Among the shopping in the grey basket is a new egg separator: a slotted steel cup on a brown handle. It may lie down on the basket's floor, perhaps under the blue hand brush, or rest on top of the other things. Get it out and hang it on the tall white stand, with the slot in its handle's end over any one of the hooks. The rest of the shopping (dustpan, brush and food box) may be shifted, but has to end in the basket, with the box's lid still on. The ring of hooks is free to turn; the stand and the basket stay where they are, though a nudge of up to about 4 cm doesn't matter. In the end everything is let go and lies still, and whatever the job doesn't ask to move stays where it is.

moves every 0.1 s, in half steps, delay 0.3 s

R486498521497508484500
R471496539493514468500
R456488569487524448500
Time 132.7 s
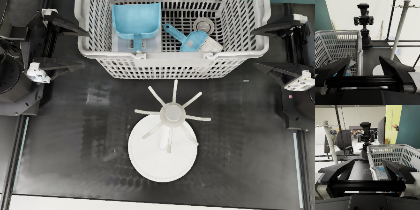C574 R550617317401489507507503600069 L463624318600503493493498400068

R448484590484528437500
R448484603482530427500
R452482604480528427500
R458480606478526426500
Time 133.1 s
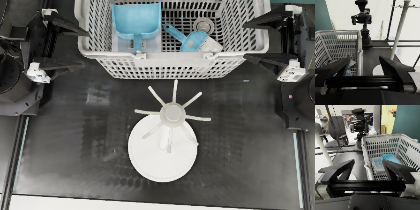C574 R545618324402513515516505599069 L463624318600503493493498400068

R463480608478526426500
R470478608478524431500
R474478608478522432500
R483478589480518448500
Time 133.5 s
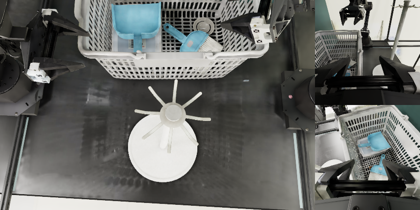C574 R535618341423559524533505594069 L463624318600503493493498400068

R491478573486514461500
R498476540494508481500
R504474518499504496500
R506474506
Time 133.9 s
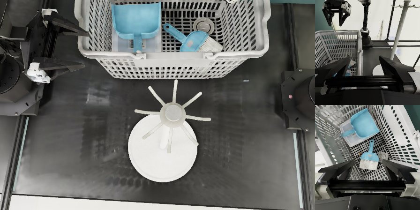C574 R530619358455587521545502589069 L463624318600503493493498400068

R506474506504502506500
R507476505502502505500
R507476505502502505500
R505478504
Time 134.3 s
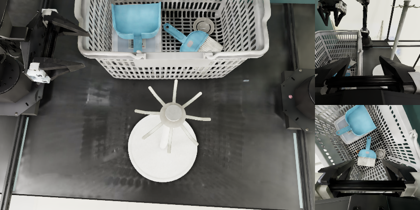C574 R529619361462591519546501589069 L463624318600503493493498400068

R506482502
R504488499
R503492499
hold
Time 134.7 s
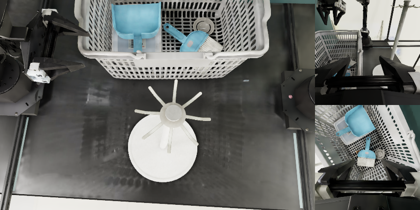C574 R529617362461590520547501588069 L463624318600503493493498400068

hold
hold
R495530502498502495478
R488560504495502490478
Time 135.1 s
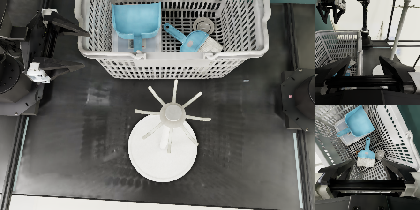C574 R530616362461590521547501588069 L463624318600503493493498400068

R481606506491504484487
R476642508487506478500
R475656506485506476500
R475660504485506476500
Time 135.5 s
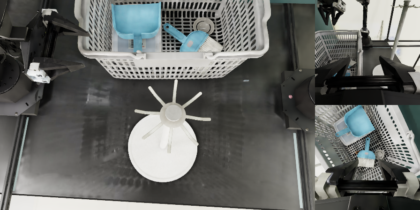C574 R529620363462590520548500588048 L463624318600503493493498400068

R477658498487504478500
R479658499488504479500
R484652498490506481500
R486646497490504481500
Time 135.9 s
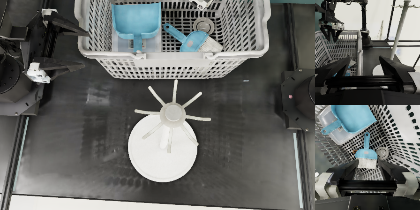C574 R525643365474595514552501585047 L463624318600503493493498400068

R491620495493504485500
R496598494494502487500
R499560491496500492500
R502534490
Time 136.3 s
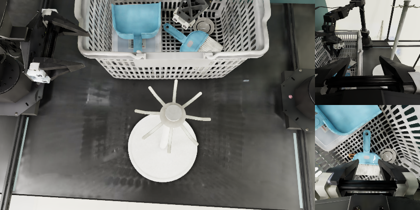C574 R522667366484598510555501583047 L463624318600503493493498400068

R504518489
R504514489
R504514489
R504514489
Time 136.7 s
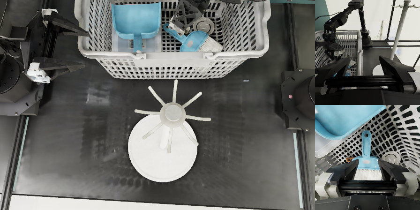C574 R521675367486599508556501583047 L463624318600503493493498400068

R503510491
R502506494
hold
hold
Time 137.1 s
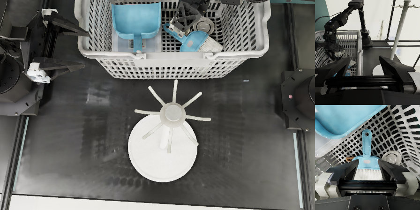C574 R521676366487599508556501583047 L463624318600503493493498400068

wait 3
R497526501
R493546502500502500500
R495548502
R496540501
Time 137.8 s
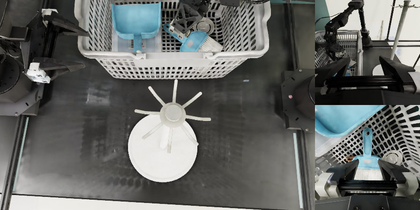C574 R522677365488599508555500583047 L463624318600503493493498400068

R497536503
R497532503
R497522503
R499518504
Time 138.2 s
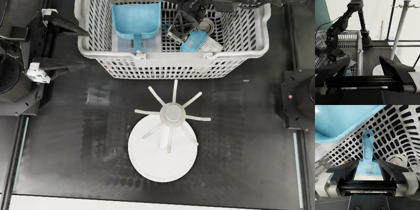C574 R521685365488599508556500583047 L463624318600503493493498400068

R499516504
R499518502
R499516504
R499516504
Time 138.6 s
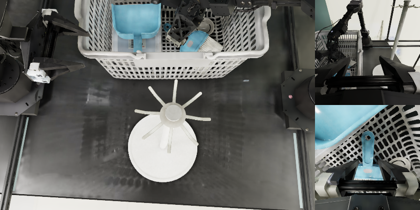C574 R520689366488599508556500583047 L463624318600503493493498400068

R499512504
R499506502
hold
hold
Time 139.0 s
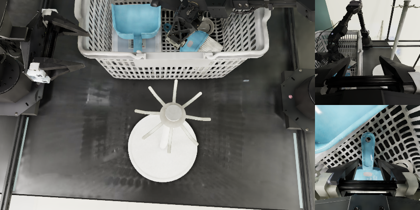C574 R520692366488599508556500583047 L463624318600503493493498400068

hold
R499498502500502500460
R499498502500502500460
R499498502500500500468
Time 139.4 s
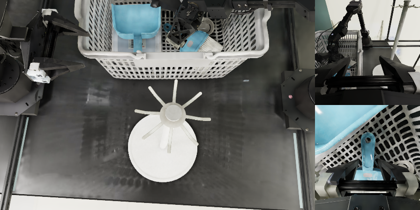C574 R520693366488599508556500583047 L463624318600503493493498400068

R499498502500500500478
R499498502500500500478
R497498501500500500478
R497476501
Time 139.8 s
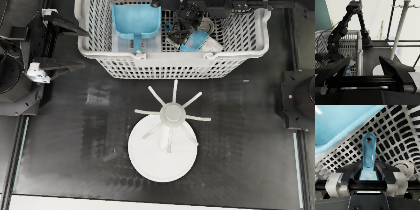C574 R520693366488599508557500582023 L463624318600503493493498400068

R497454501
R497414503
R496378505
R492356504504496508490
R490354503504494508490
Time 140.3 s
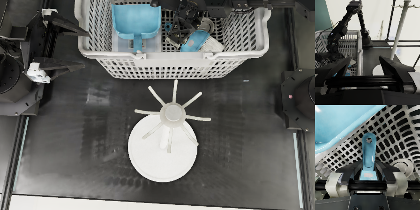C574 R520691365490599507557500582023 L463624318600503493493498400068

R480382497504472508490
R470410489504450506490
R461444479504434506490
R454460475505428508490
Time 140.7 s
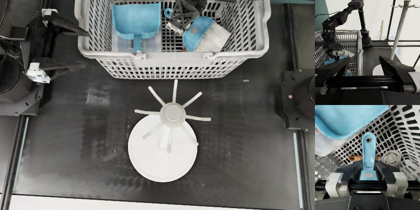C574 R520671365490599507553500585023 L463624318600503493493498400068

R453476472504424508490
R450486473504422506490
R451492476505420504490
R452494474505420504490
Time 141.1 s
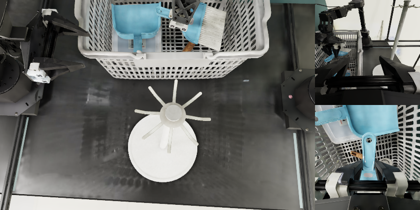C574 R514662363485599504515498599023 L463624318600503493493498400068

R451494476502420505490
R449492475502420505490
R450492480502420505490
R450490480502420505490
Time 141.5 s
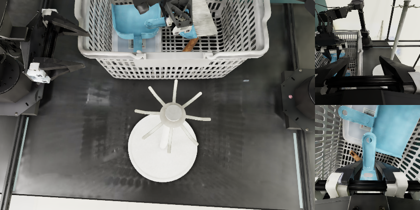C574 R506662359483599498464495593023 L463624318600503493493498400068

R451490482502420505490
R452490485502422505490
R453490487502422505490
R453492489502422505490
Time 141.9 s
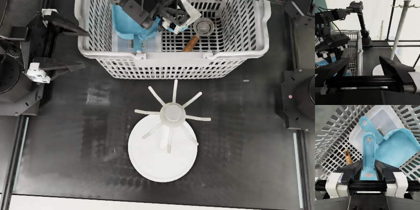C574 R499662356484598492422493563023 L463624318600503493493498400068

R457500491498430506490
R464508489492438505490
R477516492483464505490
R490520492478486503490
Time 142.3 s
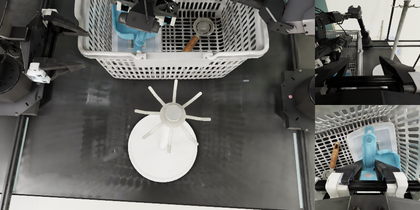C574 R491663355488598487402491518023 L463624318600503493493498400068

R497510503484498503490
R501496509492500504490
R501490509
R501490509
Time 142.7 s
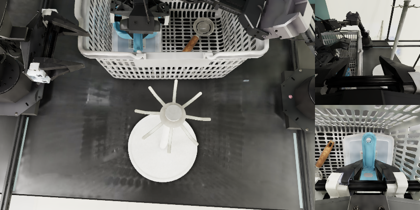C574 R487668352491597476401490497023 L463624318600503493493498400068

R501490509
R501490509
R501492509
R500492506
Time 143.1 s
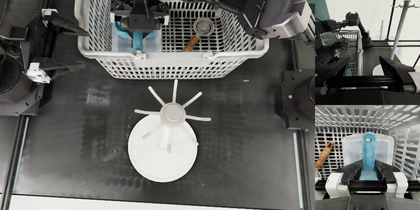C574 R487668352491596474401490497023 L463624318600503493493498400068

R499494502
R499496497
hold
hold
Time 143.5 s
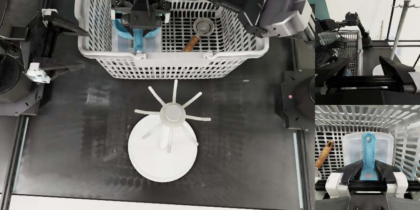C574 R487668353490596473401489498023 L463624318600503493493498400068

hold
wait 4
R501500498500500500520
R501500498500500500520
R501500498500500500517
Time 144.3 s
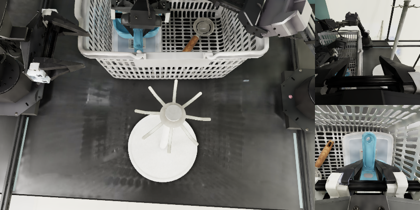C574 R487667353490596473401489498023 L463624318600503493493498400068

hold
hold
hold
hold
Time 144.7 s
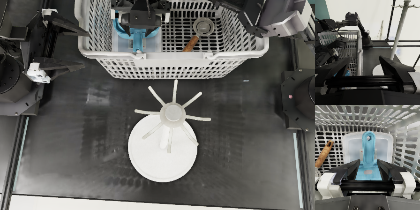C574 R487667353490596473401489498041 L463624318600503493493498400068

R502486501
R506476502
R510460508
R512442513
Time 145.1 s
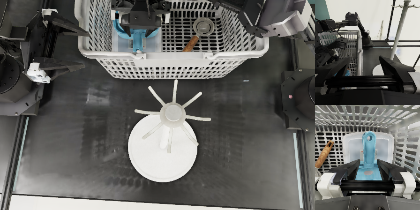C574 R487668353490596473401489498041 L463624318600503493493498400068

R530438517504510499500
R548442521507520498500
R579466528510532491500
R604492535510540484500
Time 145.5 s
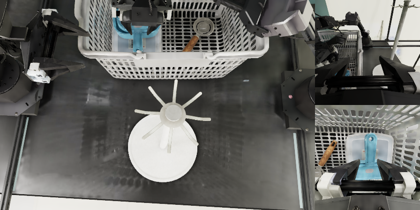C574 R489663353491596473401490497041 L463624318600503493493498400068

R616522538511542483500
R616544538511542483500
R610562531510540484500
R605574527511540487500
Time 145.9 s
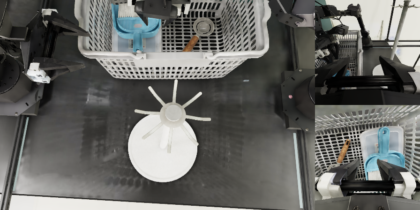C574 R502658356493598479401496514041 L463624318600503493493498400068

R592586522512538490500
R578592520513538492500
R548584513510532495500
R526574509510524497500
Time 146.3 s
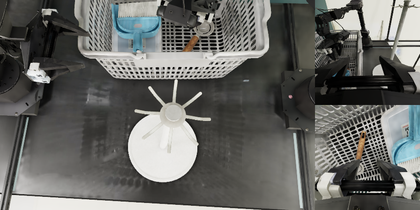C574 R521667360497599487407502537041 L463624318600503493493498400068

R512546507505514498500
R507526505503506497500
R504516501
R502514501
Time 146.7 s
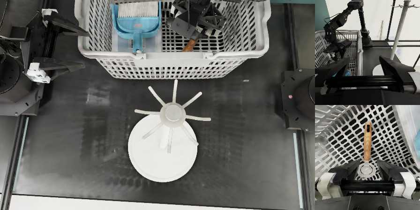C574 R528679361496600494415500553041 L463624318600503493493498400068

R504514501
R504514501
R504514499
R503512499
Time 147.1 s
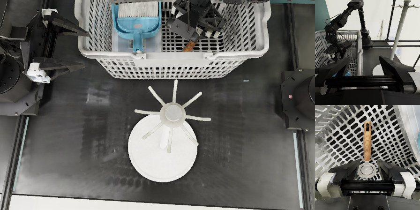C574 R529680362496600495416500554041 L463624318600503493493498400068

R502510501
R500506500
hold
hold
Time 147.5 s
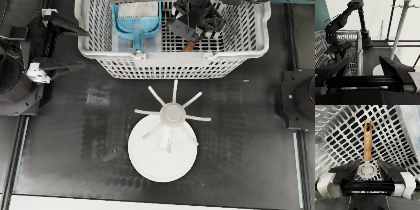C574 R529681362497600495416500555041 L463624318600503493493498400068

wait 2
R498524499499502502500
R498544499497502503500
R501548498
R503542499
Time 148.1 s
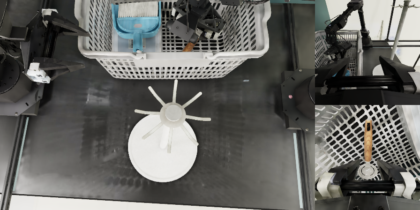C574 R529682362498600495416501555041 L463624318600503493493498400068

R504538499
R504534499
R504528499
R503522499
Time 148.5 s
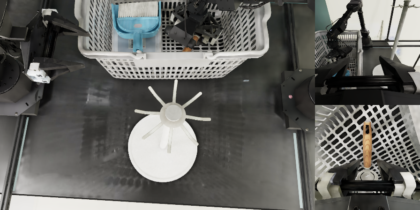C574 R528689361497600494417501556041 L463624318600503493493498400068

R503518499
R503518499
R503520499
R503520497
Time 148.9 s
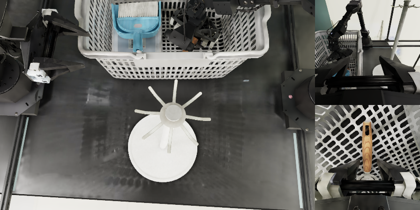C574 R528694361497600494417501556041 L463624318600503493493498400068

R503516497
R503510497
R503504497
R503502497
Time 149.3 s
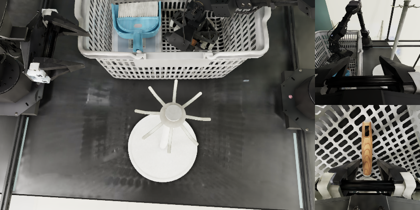C574 R528697361497600494417501556041 L463624318600503493493498400068

R503502497
hold
hold
hold
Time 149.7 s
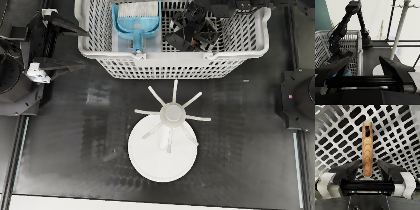C574 R529697361497600494417501556041 L463624318600503493493498400068

R500500500499500502460
R500500500499500502460
R499498502500500500473
R501498503500502500479
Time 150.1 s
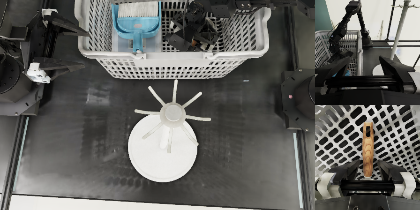C574 R529698361497600493417501555034 L463624318600503493493498400068

R499498502500502500479
R499498502500500500479
R499482502
R499464504
R494438504
R489414507
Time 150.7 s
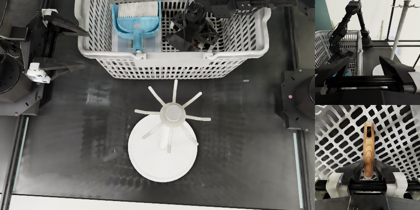C574 R529698361497600493417501555022 L463624318600503493493498400068

R488394509504502506490
R489384507502502505490
R487378506
R487378506
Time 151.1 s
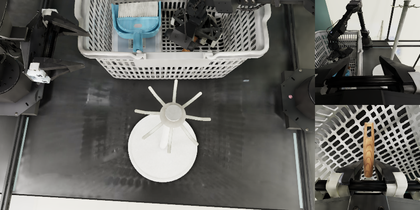C574 R529690360499600492416503555022 L463624318600503493493498400068

R491414507
R494452506
R494478504
R494482506
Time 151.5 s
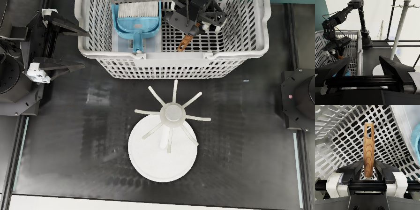C574 R528672361498600491416503555022 L463624318600503493493498400068

R494482506503502503490
R494484504
R497486503
R497492503
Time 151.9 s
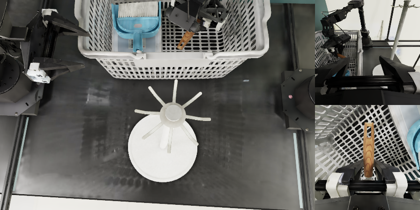C574 R528670361498600491416503555022 L463624318600503493493498400068

R497494501
hold
hold
hold
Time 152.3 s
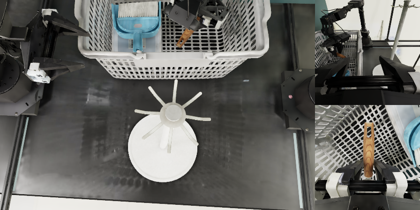C574 R527668361497600493417502555022 L463624318600503493493498400068

hold
R498472495491502507490
R495442492481504512490
R489404477470504523490
R485384465466502528490
R480374448464500534490
R477374434464496534490
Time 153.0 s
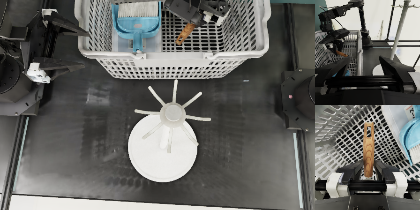C574 R526661360492599486418501557022 L463624318600503493493498400068

R478378424463492533490
R481382417461490533490
R485386412459488532490
R488390410455486531490
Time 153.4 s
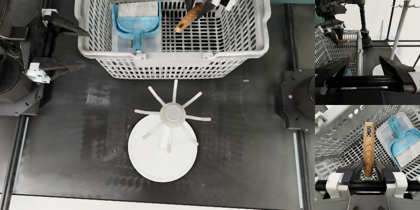C574 R523640351474591467418498558022 L463624318600503493493498400068

R490392405449484529490
R493394402446482527490
R494400400438478524490
R494404398430474524490
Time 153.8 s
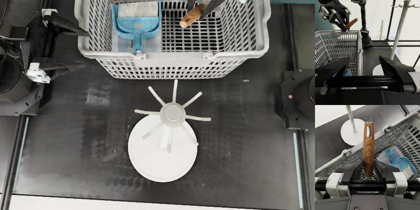C574 R521620336462574444415495553022 L463624318600503493493498400068

R489424411423472519490
R483448424421470514490
R463504438423468506490
R448542443426466505490
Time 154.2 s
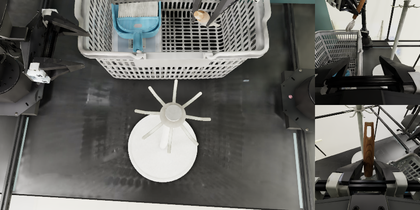C574 R520601320460542419410498543022 L463624318600503493493498400068

R449578435449468505490
R456596429472472507490
R471588434491478507490
R484572443499482508490
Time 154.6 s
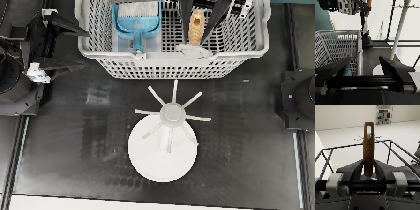C574 R515600308476503403403506525022 L463624318600503493493498400068

R493546468501490504490
R496530488
R495520496496498494490
R494518498496498494490
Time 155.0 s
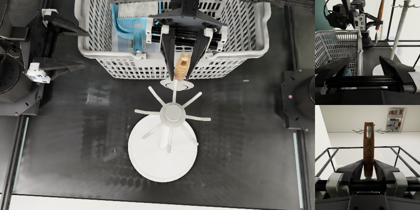C574 R511612297489498401401499511022 L463624318600503493493498400068

R496516499495498496490
R496514499
R498510499
R499506497
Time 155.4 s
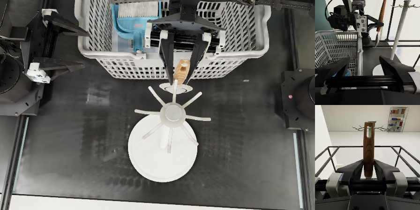C574 R511613297490499401401499510022 L463624318600503493493498400068

hold
hold
hold
hold
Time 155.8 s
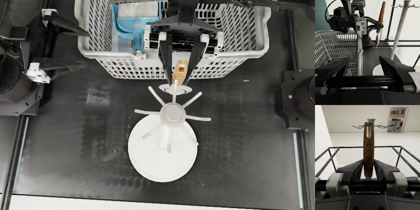C574 R510615297490497401401500510022 L463624318600503493493498400068

hold
R496498494
R491496490
R490492488
R490490488
R490490486500500500490
R491490488
R495492492
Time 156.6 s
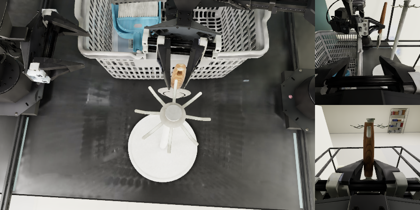C574 R509615295491496401400501509022 L463624318600503493493498400068

R494492498
R496492501
R497492501
R497492503
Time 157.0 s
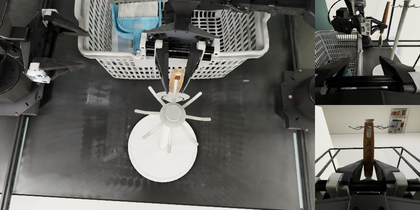C574 R509615293491496400400501509022 L463624318600503493493498400068

R497492501
R497492501
R497496501
hold
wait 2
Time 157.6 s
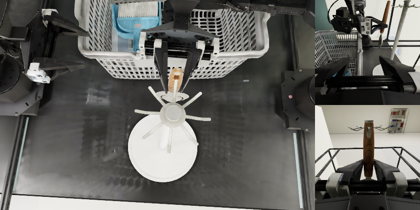C574 R508614293491496401400501509022 L463624318600503493493498400068

R500500494
R500500489
R500500487
R502500484
R500500481
R502502484
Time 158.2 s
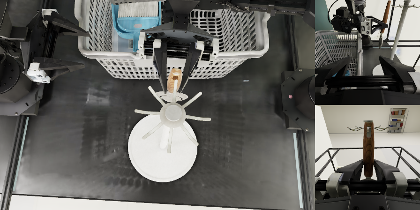C574 R508614292490497401400501510022 L463624318600503493493498400068

R504502482
R504502482
R504500484
R504500482
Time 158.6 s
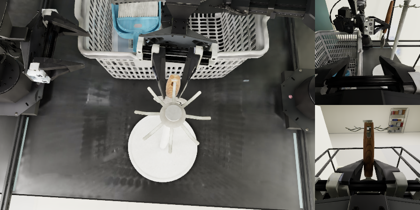C574 R507614290490497401400501510022 L463624318600503493493498400068

R504500482
R506498483
R506498483
R505500485
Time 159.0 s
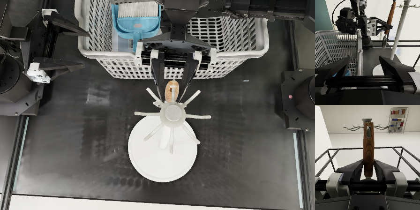C574 R507615288490497401400502510022 L463624318600503493493498400068

R507502488
R507504492
R508504495
R500500500500500500490
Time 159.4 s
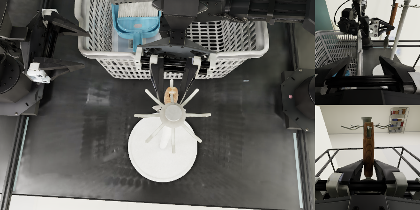C574 R506616286490496401400502510022 L463624318600503493493498400068

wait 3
R500500500500500500529
R500500500500500500529
R500502500500500500524
R500500500500500500506
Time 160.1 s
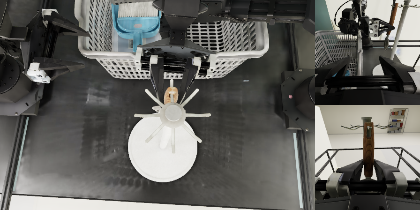C574 R506616285490496401401501510024 L463624318600503493493498400068

hold
hold
hold
R504496525
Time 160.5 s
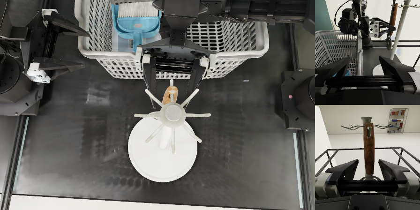C574 R506616285490496401401501510049 L463624318600503493493498400068

R506492549
R507488570
R504490582
R504490584
R508490579
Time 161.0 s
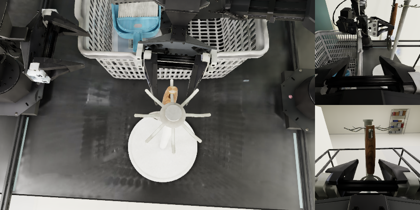C574 R507614289491496401400501509049 L463624318600503493493498400068

R504494553
R502500529
R500504511
R501506504
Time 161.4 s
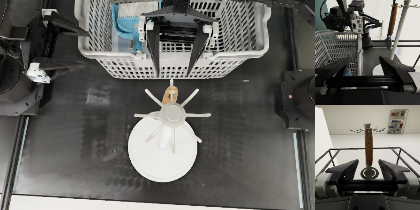C574 R508612302490495401400501510049 L463624318600503493493498400068

R499506504
R499504504
R501504504
hold
hold
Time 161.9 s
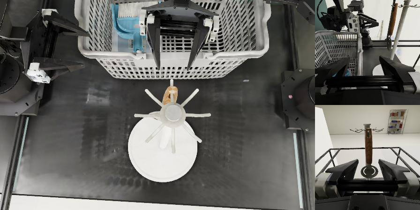C574 R508611304490495401400501510049 L463624318600503493493498400068

hold
hold
hold
hold
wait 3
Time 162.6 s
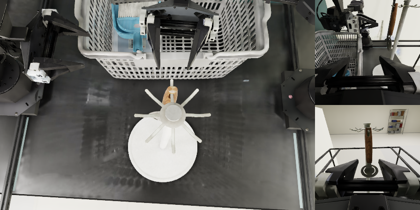C574 R508612304490495401401501510049 L463624318600503493493498400068

hold
hold
hold
hold
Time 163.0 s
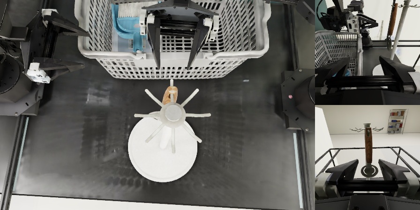C574 R508612304490495401401501510049 L463624318600503493493498400068

hold
hold
hold
hold
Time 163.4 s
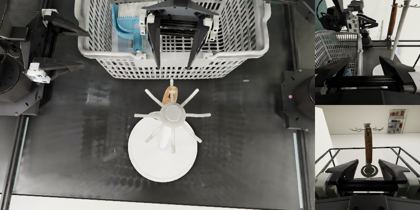C574 R508612304490495401401501510050 L463624318600503493493498400068

done
